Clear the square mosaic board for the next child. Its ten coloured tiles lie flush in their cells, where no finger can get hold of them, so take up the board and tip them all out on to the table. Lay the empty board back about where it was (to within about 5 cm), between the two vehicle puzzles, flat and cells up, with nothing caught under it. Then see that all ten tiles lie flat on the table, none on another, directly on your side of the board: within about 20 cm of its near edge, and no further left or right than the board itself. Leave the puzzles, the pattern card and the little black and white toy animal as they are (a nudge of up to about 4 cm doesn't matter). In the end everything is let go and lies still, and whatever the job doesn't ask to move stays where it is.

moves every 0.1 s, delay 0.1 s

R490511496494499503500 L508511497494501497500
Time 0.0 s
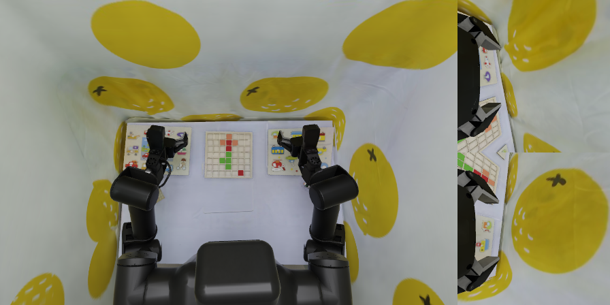C579 R562727321491557581599498513107e578725209 L445729320510558581599503486107e428727209

R480523493487498506500 L517522493487502494500
R483516496490499505500 L514516496490501495500
R484515497491500505500 L510515497490500496500
R481523494488499506500 L515522494487501495500
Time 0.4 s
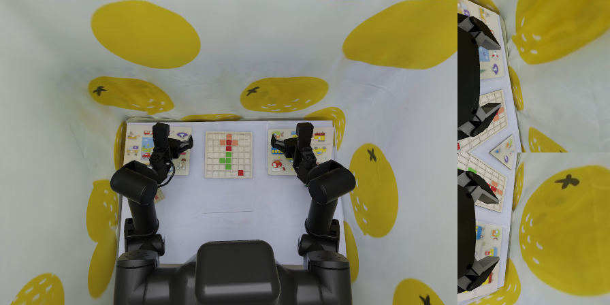C579 R553735318484568572599508514106e576725213 L452736317516568572598493484107e429726213

R488519496490499504500 L509520496489501496500
R487519496489499504500e508495513 L510520496489501496500
R480523494487498506500 L516523493487501494500
R486520496490499504500 L512519496489501495500
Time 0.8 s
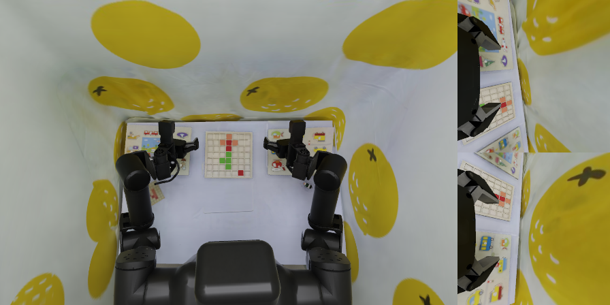C579 R548743315478577561598516514106e577724217 L457743315522577560598485484107e426725218

R483518495490499504500e498498511 L513518496489501496500e497496512
R478523493487498506500e499497513 L518522494487502495500e499496514
R484520495489498504500 L513520495490502496500
R484519495489499504500 L514519495490501495500
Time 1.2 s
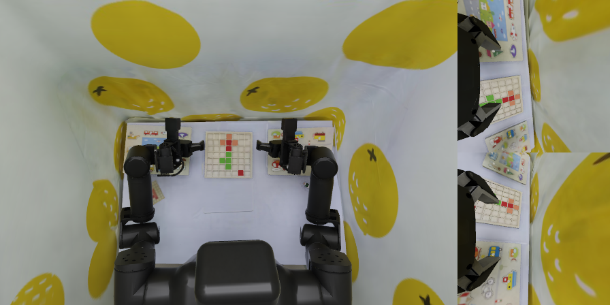C579 R540751313472584547596525513106e577723222 L463752313528584546596475486107e426723223

R478522493487498506500e505495512 L519522493486501494500
R482518495490498505500e514493509 L515518494489502496500e486492510
R486520494490499503500 L515518495490502495500e479490511
R479523492487498506500 L514524492487502496500
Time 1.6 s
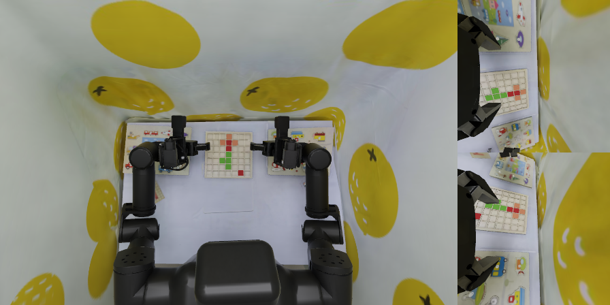C579 R533758310465587533594534510106e578721226 L469759311536587533593466489107e426722227

R482519494489498505500e506493512 L514520493489502496500
R484516496490499504500e511491513 L514516495490501496500
R485519494490498503500 L515517494489502495500e491490515
R483520493490498504500 L515518494489502496500e488488516
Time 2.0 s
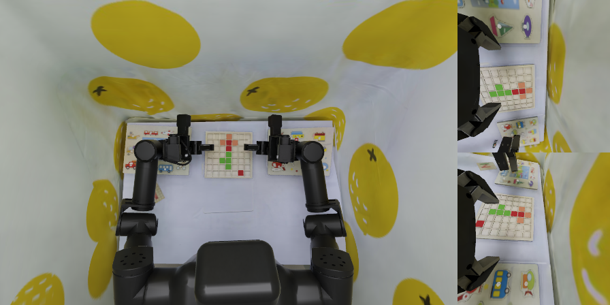C579 R526766308458589519591542506106e579719231 L475766308543588518590458493107e424719232

R490510497494499503500 L504512498495501500500
R492507498495499502500e511492510 L506509497496501498500
R491508498495499502500e514490511 L507509497495501498500e494493509
R496511497495499500500 L507509497494501498500e493491511
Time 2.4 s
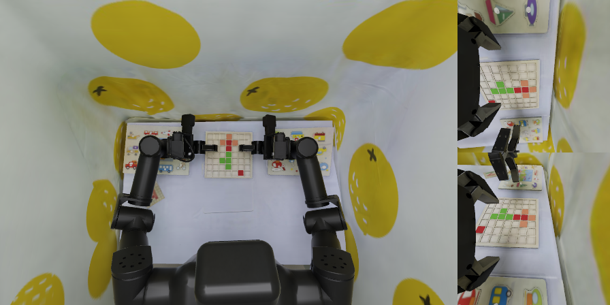C579 R521771306453588510588547503106e579717235 L479771306547588509588453496107e422716236

R495508497496499501500 L504508497496501499500
R494506498497500502500 L503507498496500499500
R494505498497499502500e505494508 L504506498497500499500
R495505498497499501500e507492509 L505505498497501499500e496493508
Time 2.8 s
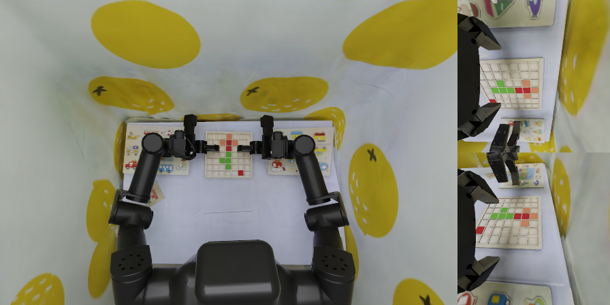C579 R518774305450587504587550500106e580715238 L480774306549587503587451498107e420714240

R498506499497499500500 L505505498497501499500e495492508
R496505499 L501505499497501500500
R498503499 L502503499
hold
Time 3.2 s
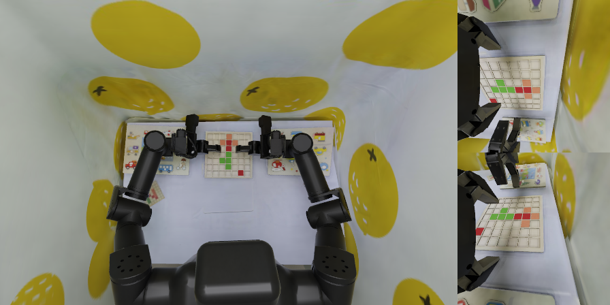C579 R517776304450587501587550499106e581713240 L482776305550587500587450499107e420712242

hold
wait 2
R499502500 L502502500
R498505500 L503505500
R498506500 L504506501
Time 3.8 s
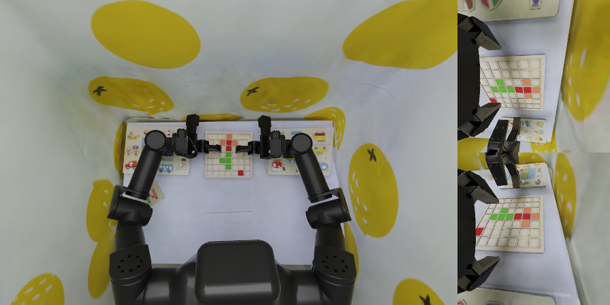C579 R517777304450587501587550500106e581713241 L482776305550587499587450499107e420712242

R498506501 L504506501
R498505501e504495505 L504506502e497497502
R498505501e504495505 L504506501e497497503
R502507501 L502507501
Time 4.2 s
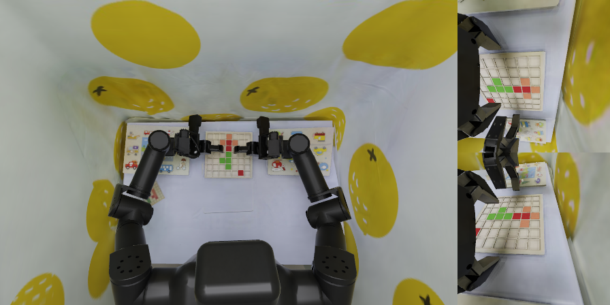C579 R515779304449586501586551500106e581713241 L485779305551586499586449499107e421712243

R500506501 L502506501
R499505501 L503506501
R497505501 L503506501
R498506501 L502506500
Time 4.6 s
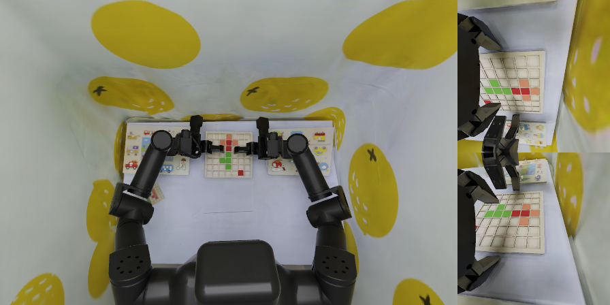C579 R516781304450587501587550500106e581712242 L485781305550587499587450499107e422711244

R499505500 L501505500
R499504501 L500504500
R499503501 L500504501
R500503501 L500504501
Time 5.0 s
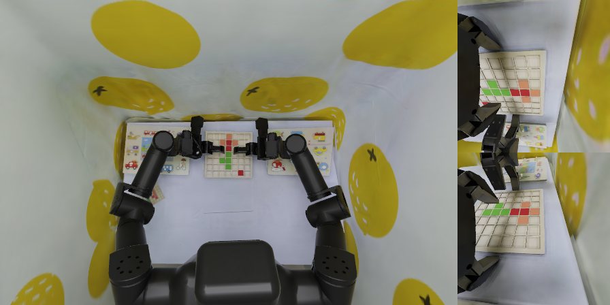C579 R515783304450587501587550500107e580712242 L486783305550587499587450499107e422711244

R500504500 L500504501
R501505500 L500504500
R500500500 L500500500
R500500500500500500500 L500500500
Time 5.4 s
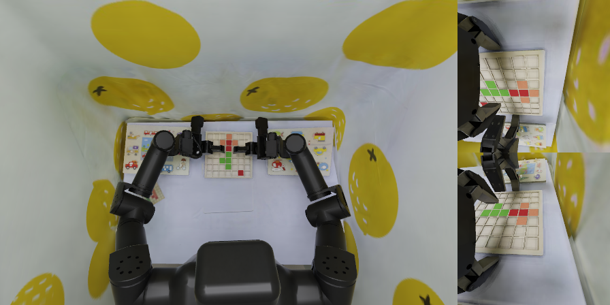C579 R515783305449586501586551500107e580712243 L486784306550586499586450499107e423711245

hold
hold
hold
hold
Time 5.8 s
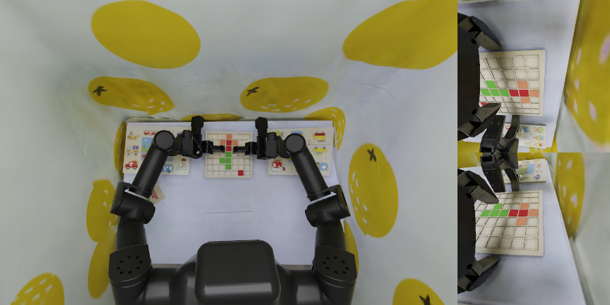C579 R514783305449586501586551500107e580712243 L486784306550587499587450499107e423711245

R499501499 L502500500
R497502498499501499500 L505501499
R494501497 L508500499
R491501497 L509500499
R489499498 L510499499
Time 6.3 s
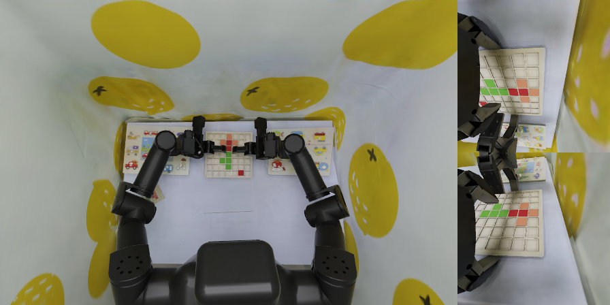C579 R513784305450587501587550499107e579712242 L488784306549587499587451499107e424712245

R488498499 L512497499
R488492498503499501500 L512491498504500498500
R488486497507499502500 L511486496508500497500
R488477494514499503500 L510478494515501496500
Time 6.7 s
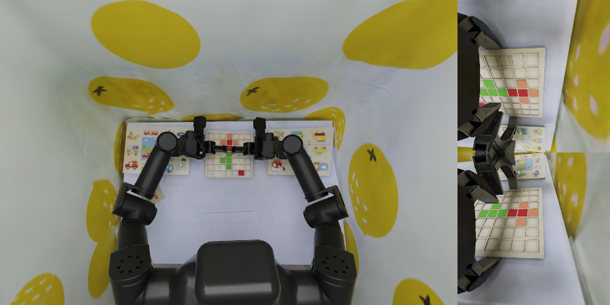C579 R514783305453588504588547500107e580713240 L488783306547588503588453498107e423713242

R488473493519499503500 L510473492519501496500
R489472489520498503500e524508463 L511471488520502496500
R489472486520498504500e523505464 L511472486520502496500
R489474484520497503500 L511474484520502496500
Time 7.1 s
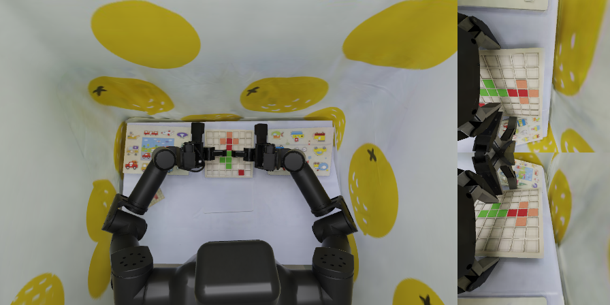C579 R513774305454584527589545512107e588717228 L488774305547584527588455486107e414717229

R488477481519497503500 L510477481519502497500
R488478480519497503500 L510479479519502497500
R488480478519497503500 L510480477519502497500
R488481475519497502500 L510482475518503497500
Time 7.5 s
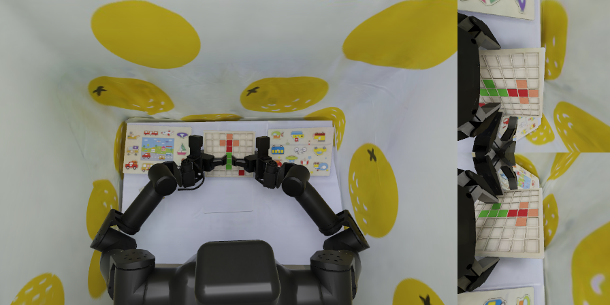C579 R513765300453570553588538528107e597716212 L487765301547570554588462472107e406717212

R489482474518497502500 L511482473518503497500
R488483472518497503500 L511483472518503498500
R489484472518497503500 L511484470518503497500
R489485470518497503500 L511486470518503497500
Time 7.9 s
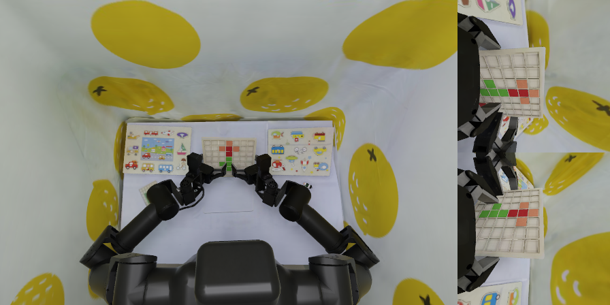C579 R513759295454555570589528537107e601714200 L487759296547554570588471463107e401714199

R489486469518497502500e502495467 L511487468517503497500
R489488468517497502500e498496468 L511489467517503498500
R489490468517497503500 L511491467517503498500
R489492468517497503500 L511493466518503498500
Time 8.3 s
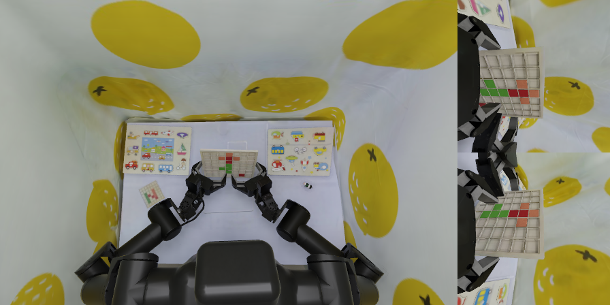C579 R513753286453532582588515544107e603712188 L487753288547532582588484456107e399712188

R489494467517497502500 L510495466518503498500e511501475
R489496468518497501500 L510497466517503498500e515504478
R489498469518498501500 L510498467517504499500
R489500479510498502500 L511500477510504499500
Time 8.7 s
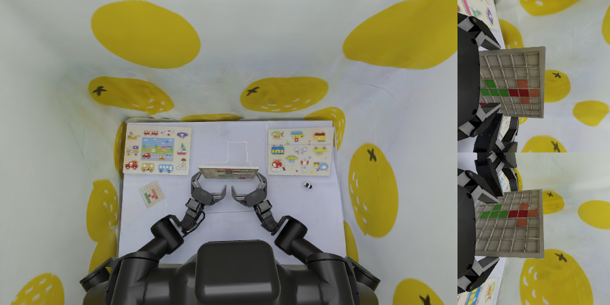C579 R513749276453508588588502547107e600712181 L487750278547508588588496453107e403712180

R489502481508497501500 L511502480509503499500
R490497481512497501500 L511497480513503499500
R490500481511497501500 L511501479511503500500
R489499487507497500500 L510500485507503500500
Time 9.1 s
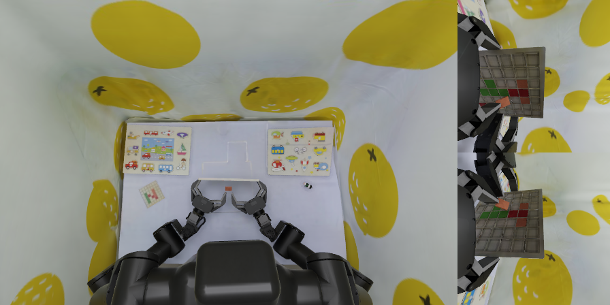C579 R513750270453494588588496547107e596714179 L487750271547493588588504453107e407714179

R489499490507497500500 L511500487506503500500
R490498489508497501500 L511499487507504500500
R490499488508497500500 L511500487507504500500
R489499488507497500500 L510500487508503500500
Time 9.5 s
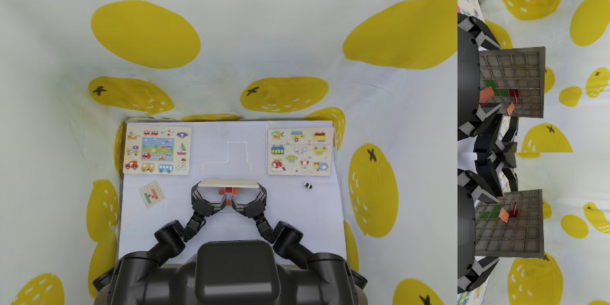C579 R513751267453485587588490546107e593716180 L487750268548485587588509453107e411717179

R489499489507497500500 L511500486508503500500
R489499491507497500500 L511500488506503500500
R490498494504497500500 L511500491504504500500
R490497496502497500500 L511499493502504500500
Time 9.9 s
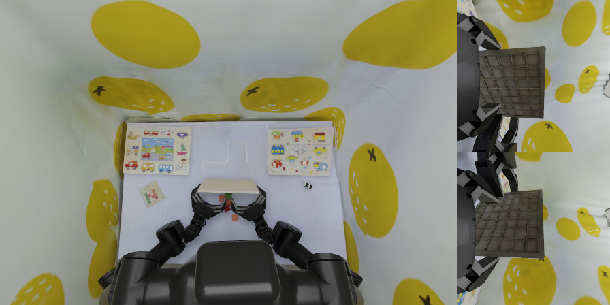C579 R513751265453479586588487546107e591718181 L487751266547478586588512455107e413718180

R490496496501497501500 L511498493501504501500
R490496496501497501500 L511498493501503500500
R489497495501497500500 L511498493501503500500
R489497495501497500500 L511498493501504500500
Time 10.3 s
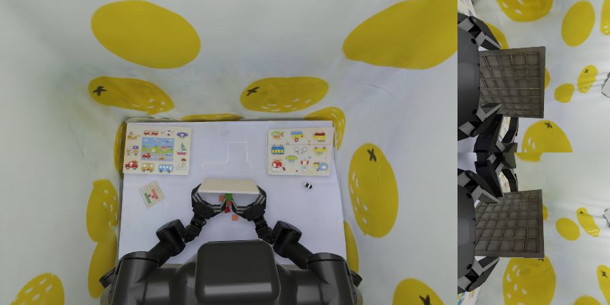C579 R513751265453479585588487546107e590718181 L487751266547477585588512455107e414719180

R489497495501497500500 L511498493501504501500
R489496495501497500500 L511498493501504501500
R489496495501497501500 L511498492500504500500
R490496495501497501500 L511498492501504500500
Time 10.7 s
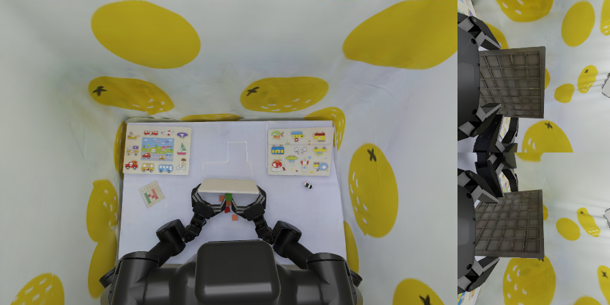C579 R513751265453479585588487546107e590718181 L487751266547477585588512455107e414719180

R490497495501497500500 L511498492501504500500
R490497495501497500500 L511498492500504501500
R490497495501497500500 L511498493500504501500
R490496495501497500500 L511498492501504500500
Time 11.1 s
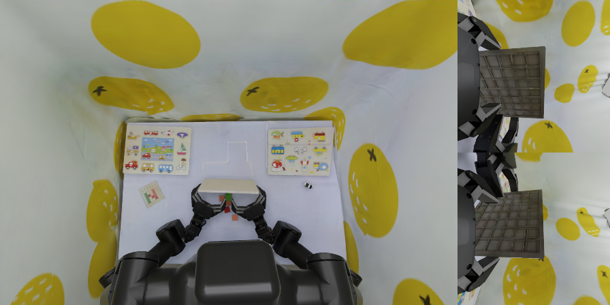C579 R513751265453479585588487546107e590718181 L487751266547478585588512455107e414719180

R490496495501497500500 L511498492501504500500
R490497495501497500500 L512498493501504500500
R490497495501497501500 L512498493501503500500
R490497495501497501500 L512498493501503500500
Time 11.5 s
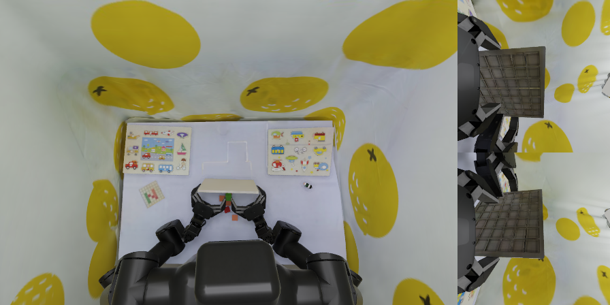C579 R513751265453479585588487546107e590718181 L487751266547478585588512454107e414719180

R490497495501497500500 L511498493501504500500
R490497496501497500500 L511498492501504501500
R490496496501497500500 L511498492501504501500
R490494504493497501500 L511495501492504500500
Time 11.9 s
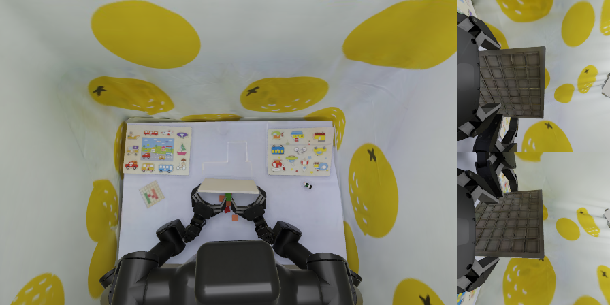C579 R513751265453479585588487546107e592717181 L487751266547478585588512455107e412718180

R490491512485497501500 L511493509484504500500
R490490513482497501500 L512490511481504499500
R490492513481497501500 L512492512481504499500
R490494515481497502500 L512494513482504499500
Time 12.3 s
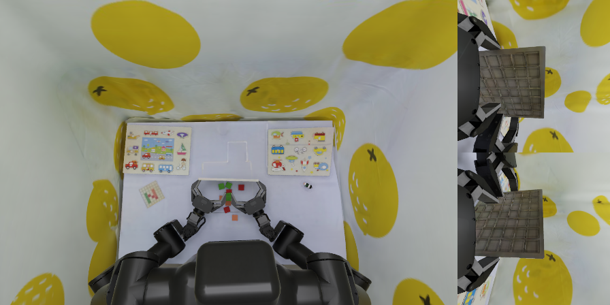C579 R513751272453499588588497547107e596714180 L487751273547499588588501453107e407714179

R490494517482497502500 L511494515482504499500
R490496518482497502500 L511496516482504498500
R489495520483497502500 L511496518483504498500
R490498520482497503500 L511499518482504498500
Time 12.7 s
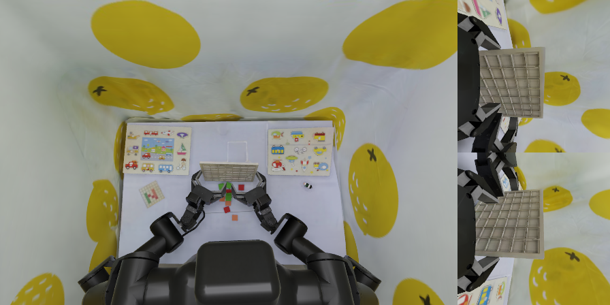C579 R513754280454525585589511545107e601712182 L487754281547524585588488455107e401711182

R490498521482497503500 L511500519482503498500
R490499521483497503500 L511500518482503497500
R490499521483498503500 L511501518482503497500
R489501520482498504500 L511503518482502497500
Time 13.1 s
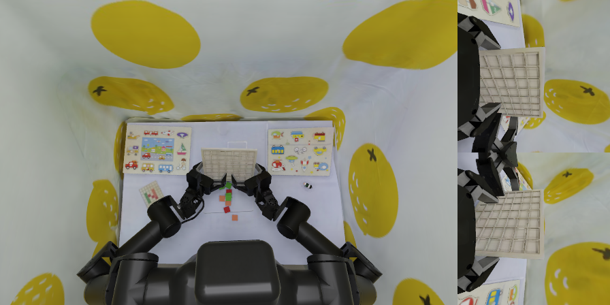C579 R513759288453548574588524540107e601713191 L487759289547548574588475459107e401713191

R489502520483498504500 L511503518482502497500e517515528
R490505519482499503500e479514529 L511506516481502497500
R489505518481499503500e476514532 L511506515481502497500
R489505517482499504500 L511507515482502497500
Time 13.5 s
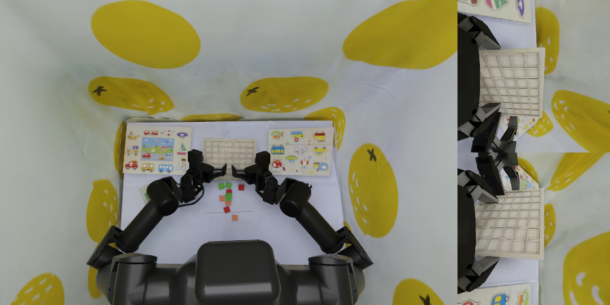C579 R513765295454567558589534531107e596718202 L488764296547567558588465468107e407718202

R489506517482499504500 L511508514481501497500
R489508515481499504500 L511510512480501496500
R489509514481499504500 L511510512481501496500
R489511512481499504500 L511512511481501497500
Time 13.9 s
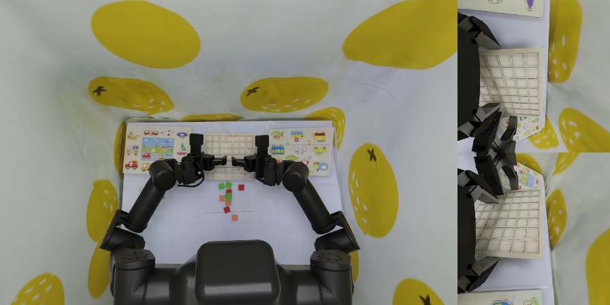C579 R513772301453582534588543518107e587720219 L488772302547581534588456482107e415720220

R489514511481499504500 L511514510480502497500
R488514509482499503500 L511514508482502497500
R488512506483499503500 L510513506483501497500
R488508504486499503500 L510510503486501497500
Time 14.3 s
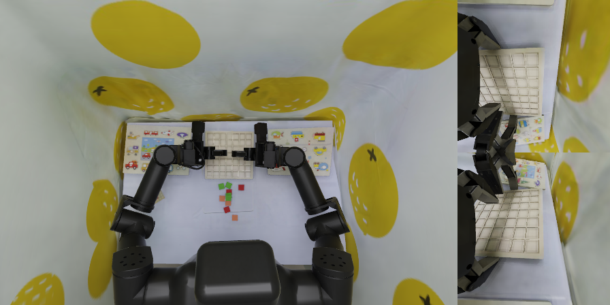C579 R514779304453587515588546507107e580718231 L488779305548587514588453493107e422718233

R488505503489499503500 L510506502489501497500
R488502502492499503500 L510503501493501497500
R488500501495499503500e498490516 L510501501495501497500
R495497500498499504500e507492509 L503498500497501497500
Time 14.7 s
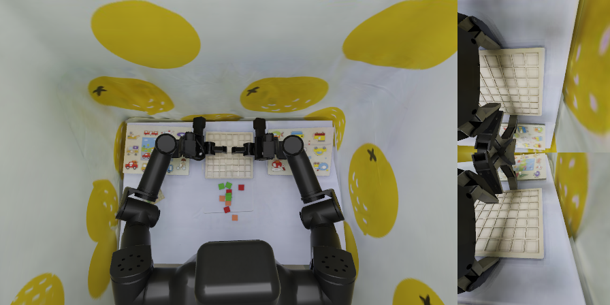C579 R513784305453588501588547499107e577714241 L487783306548588501588452500107e426714242

R503496499499499503500 L497497499e488493504
R508494499 L493494498e484494501
R510492501 L487494500
R514484502 L486486501
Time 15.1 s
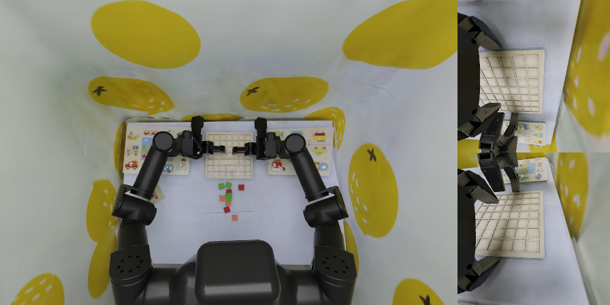C579 R515782304450587500587550499107e579713242 L486782305551586500586449500107e423712243

R514476501 L486477501
R523475509504502498500e522493496 L478474509504498503500
R532477516508503495500e525492495 L470477515508496506500
R536478519509504492500 L468478518509495507500e475492492
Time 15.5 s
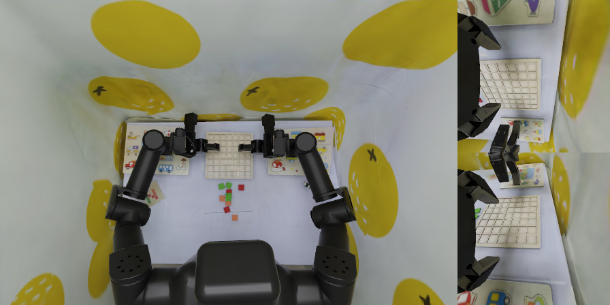C579 R523773307452588504588548499107e585711241 L479773307548588503588452499107e418711242

R532476519508504493500 L469478517508495506500e476491494
R527481515507503495500 L474482513507497506500
R522485512506503496500 L480484511506498505500
R512493506503502498500 L490492505503499502500
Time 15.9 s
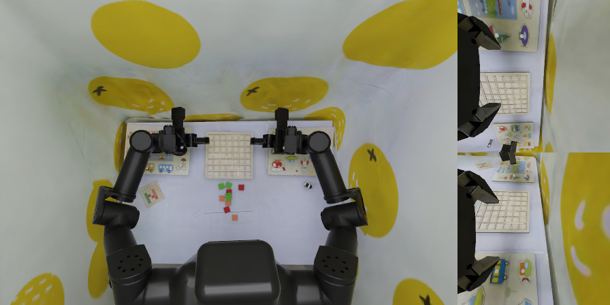C579 R536765314462591517592539500107e592708239 L467765314539591516592461500107e410708239

R504498502 L496497502
hold
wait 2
L508503489
L516506477499501499500
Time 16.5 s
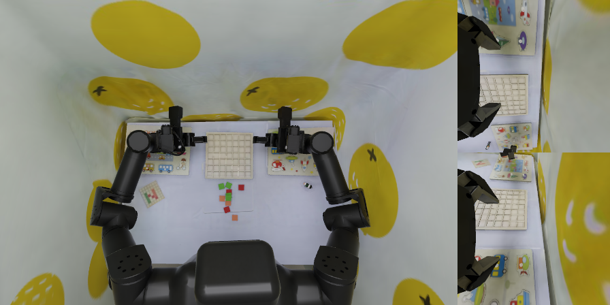C579 R537764314462591518592539499107e593708238 L466764314539591518592461500107e409709238

L521509468497502498500
L521509469498501498500
L518508475498501498500
L518508474
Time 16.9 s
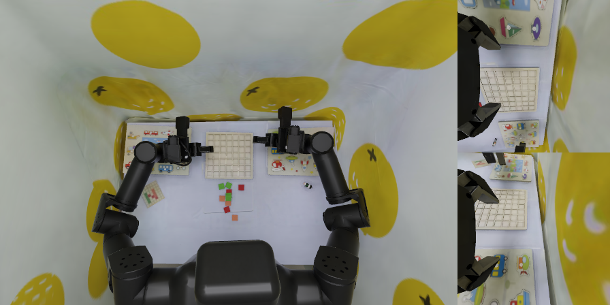C579 R537764314462591518592539499107e593708238 L474767302541590514591458499107e410713230

L519508472498501499500
L522508468498502498500
L521508469498502498500
L522509468498502498500
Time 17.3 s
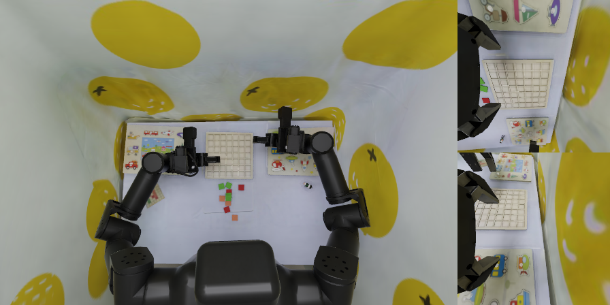C579 R537764314462591518592539499107e593708238 L482770292543589512590457499107e411717224

L522509468498502498500
L514506478
L514506479
L518507475499501499500
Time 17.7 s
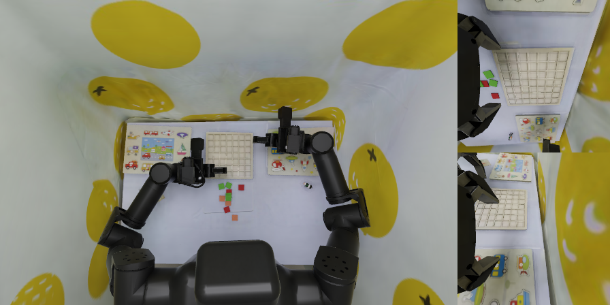C579 R537764314462591518592539499107e593708238 L488773283545589510589455498107e412719218

L523508466497502498500
L515505478
L515505479499501499500
L518507475499501499500
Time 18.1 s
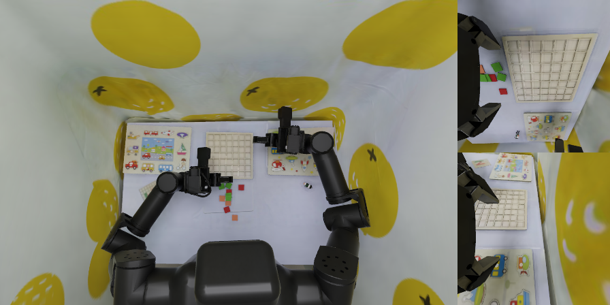C579 R537764314462591518592539499107e593708238 L495775273546588509589454498107e415722211

L522508467497502497500
L522508468498502497500
L522508469498501498500e513507478
L519506473e513506481
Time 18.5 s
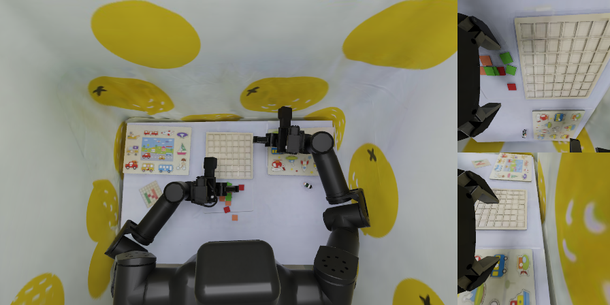C579 R537764314462591518592539499106e593708238 L502778263548587506588452498107e417723205

L518505473498501498500
L519506473498502498500
L517507479
L511507490
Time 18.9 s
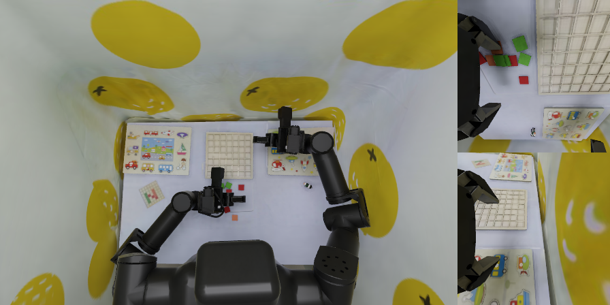C579 R537764314462591518592539499106e593708238 L509781253550586503586450497107e421725199

L508505496
L509503496
L514501494
L518501492
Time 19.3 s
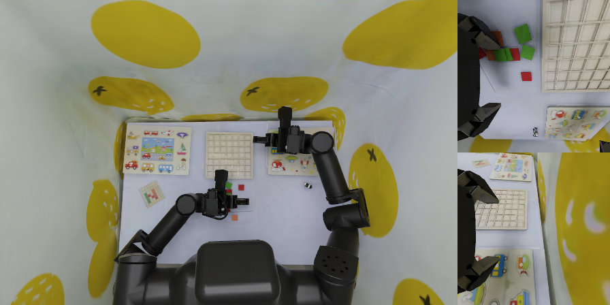C579 R537764314462591518592539499106e593708238 L513782251551586503586449497107e424726198

L518501490
L516501490
L514500492
L513500493
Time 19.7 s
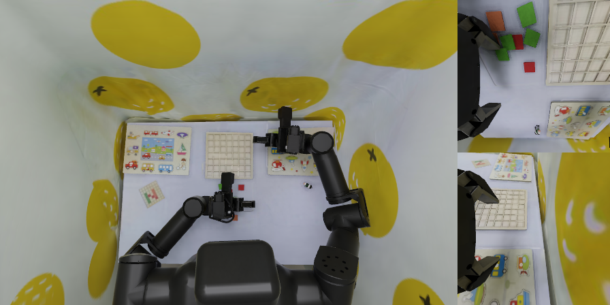C579 R537764314462591518592539499106e593708238 L519782248551586503586449497107e428727197

L511502496
L510504498
L509503493e499500503
L508502487e496499500
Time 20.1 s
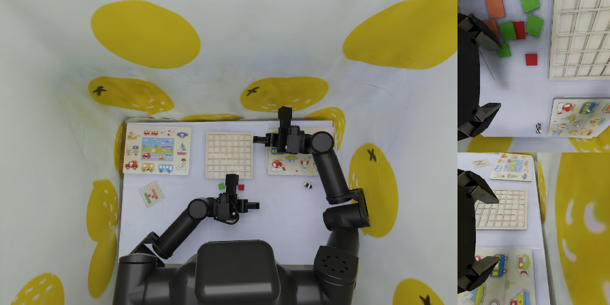C579 R537764314462591518592539499106e593708238 L523783247551586503586449497107e431728197

L504496488
L502489493
L489488507
L479492516
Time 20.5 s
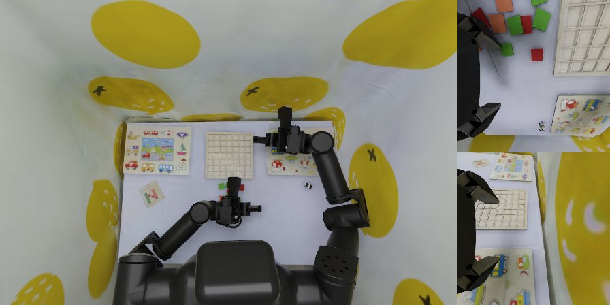C579 R537764314462591518592539499106e593708238 L524779244551586501586449497107e429727197

L474497521
L486498513
L489500510
L489502509
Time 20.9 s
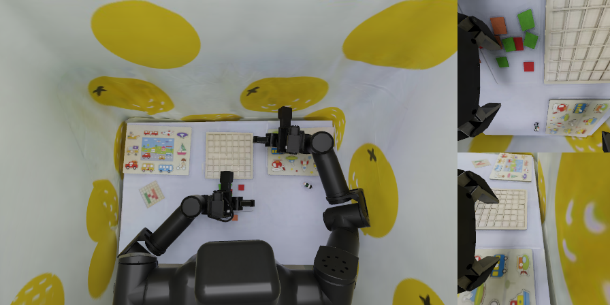C579 R537764314462591518592539499106e593708238 L517779250551586502586449497107e424726200

L487503511
L490502509
L492502507
L493502506
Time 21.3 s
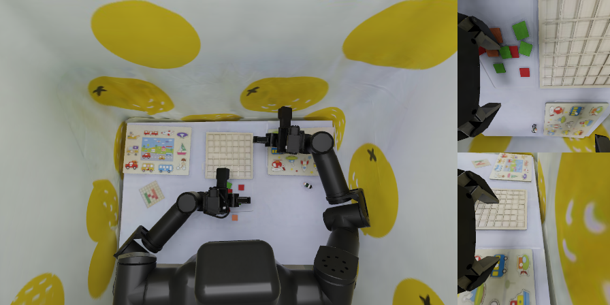C579 R537764314462591518592539499106e593708238 L513779253551586502586449497107e422725201

L494502505
L494501505
L494501505
L496501504
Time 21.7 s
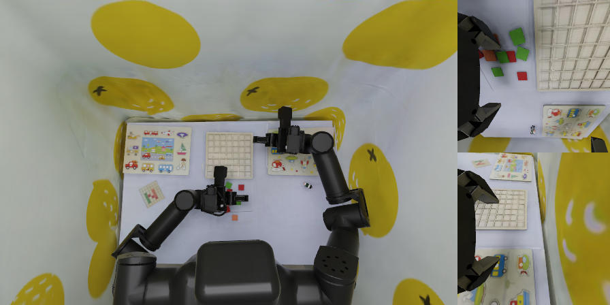C579 R537764314462591518592539499106e593708238 L511780255551586502586449497107e421725202

L498501502
hold
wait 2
L501504501
L503508503
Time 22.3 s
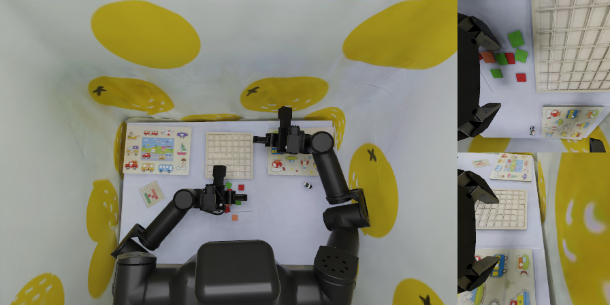C579 R537764314462591518592539499106e593708238 L510781256551586502586449497107e421725203

L507506501
L511502499
L514500500
L515500501
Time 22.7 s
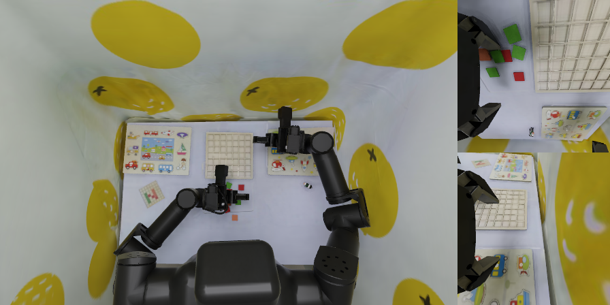C579 R537764314462591518592539499106e593708238 L513782256551586502586449497107e423726204

L516500501
L516500500
L515500501
L513500501
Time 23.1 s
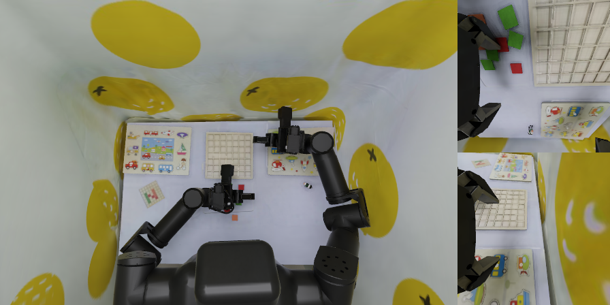C579 R537764314462591518592539499106e593708238 L519782256551586502586449497107e428727205

L510502501
L509503500
L507503502e500499509
L507502503e499499511
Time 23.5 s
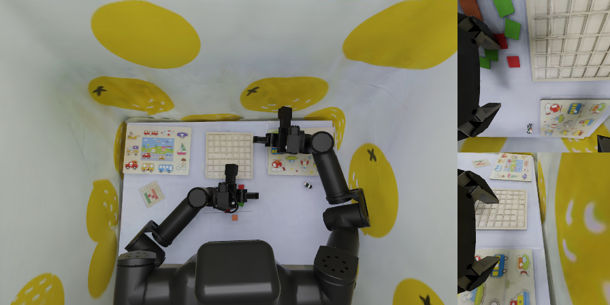C579 R537764314462591518592539499106e593708238 L523783257551586503586449497107e430727207

L503496502
L501489501
L491481510501499501500
L480477522
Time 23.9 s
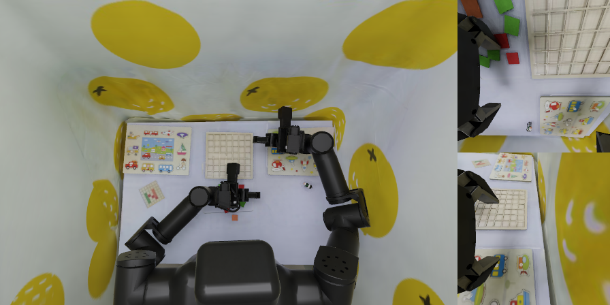C579 R537764314462591518592539499106e593708238 L523779258550586502586450498107e429727210

L473484529503498502500e482493516
L473492530503498502500
L473496527502499502500
L483497517
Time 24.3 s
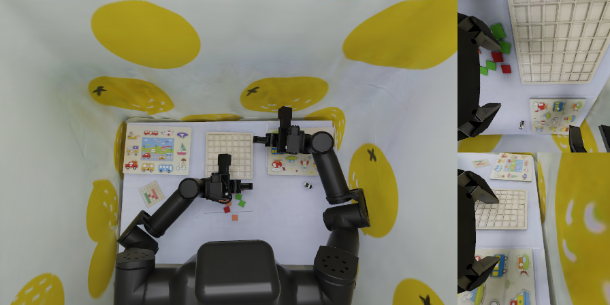C579 R537764314462591518592539499106e593708238 L513775268549587505587451498107e424725214

L483498518502499501500
L479497521501499501500
L472497529502498502500
L483498518
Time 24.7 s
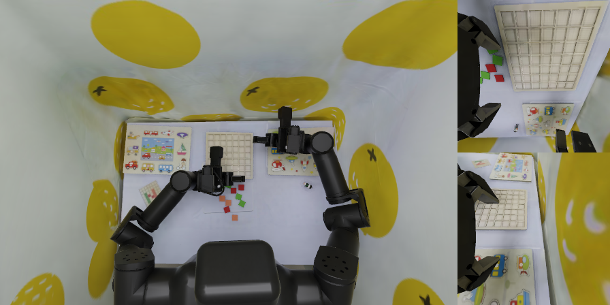C579 R537764314462591518592539499106e593708238 L504773277547588508588453498107e419722219

L484498516501499502500
L479497520
L472496529502499502500
L482498519
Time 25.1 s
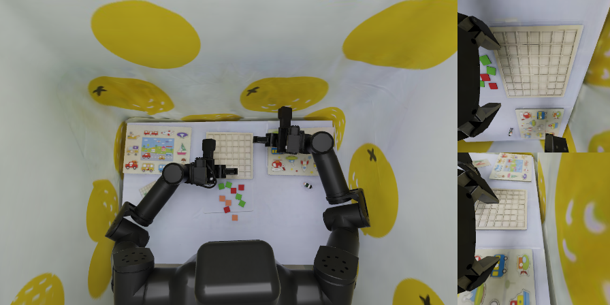C579 R537764314462591518592539499106e593708238 L496772285545589509589455498107e416720223

L484498517501499501500
L479497520501499501500
L472496529502498502500
L483497518
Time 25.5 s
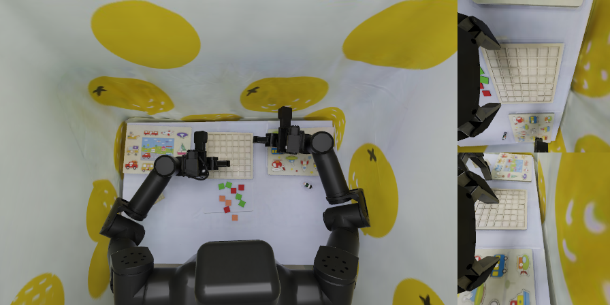C579 R537764314462591518592539499106e593708238 L489772292544589511590456499107e413717226

L483497517501499502500
L479497520501500502500
L473496528502499502500
L483497518e499496507
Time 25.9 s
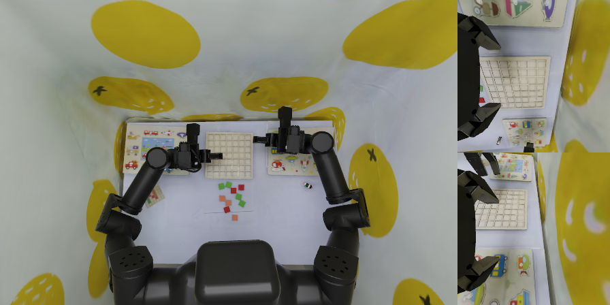C579 R537764314462591518592539499106e593708238 L480770301542590513591458499107e411714231

L483498518501499501500e500496507
L482498519501499501500
L478496522502498501500
L482497518
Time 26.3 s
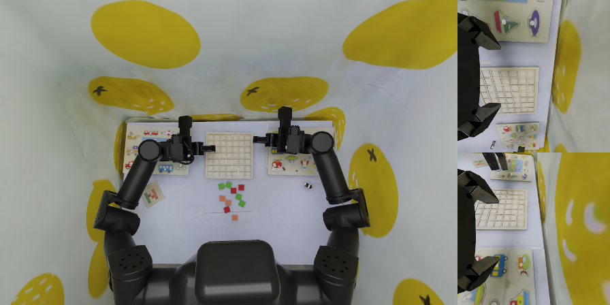C579 R537764314462591518592539499106e593708238 L474770307540590515591459499107e410711235

L490499510
L488489512501499502500
L484479516
L487484514
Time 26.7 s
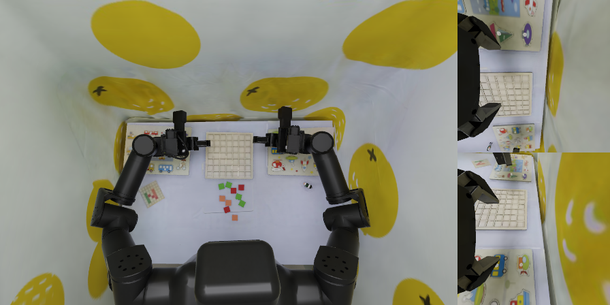C579 R537764314462591518592539499106e593708238 L468767312539591516592460500107e409709237

L495494507
hold
hold
hold
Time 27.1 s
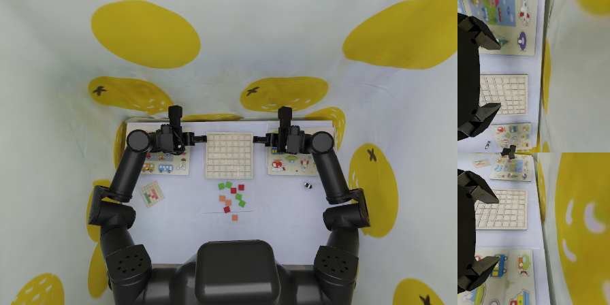C579 R537764314462591518592539499106e593708238 L466764315539591517592461500107e408707239

hold
hold
hold
hold
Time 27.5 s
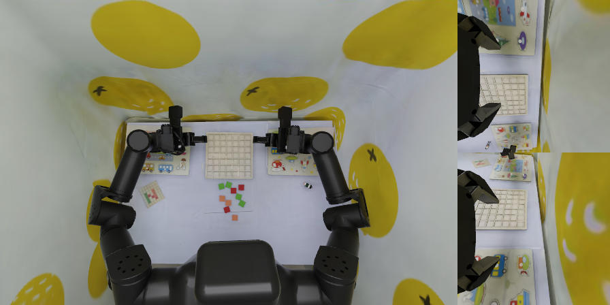C579 R537764314462591518592539499106e593708238 L466764315539591517592461500107e408707240

hold
hold
hold
hold
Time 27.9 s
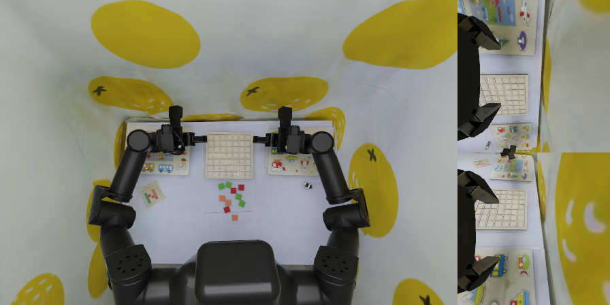C579 R537764314462591518592539499106e593708238 L466764315539591517592461500107e408707240

hold
hold
hold
hold
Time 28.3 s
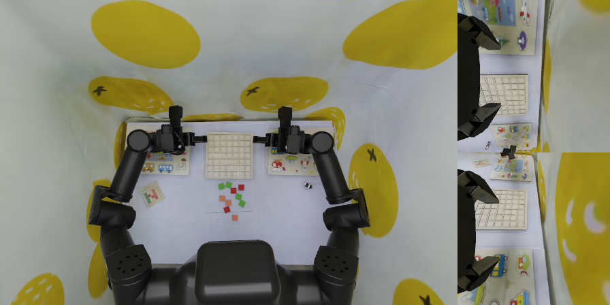C579 R537764314462591518592539499106e593708238 L466764315539591517592461500107e408707240

done
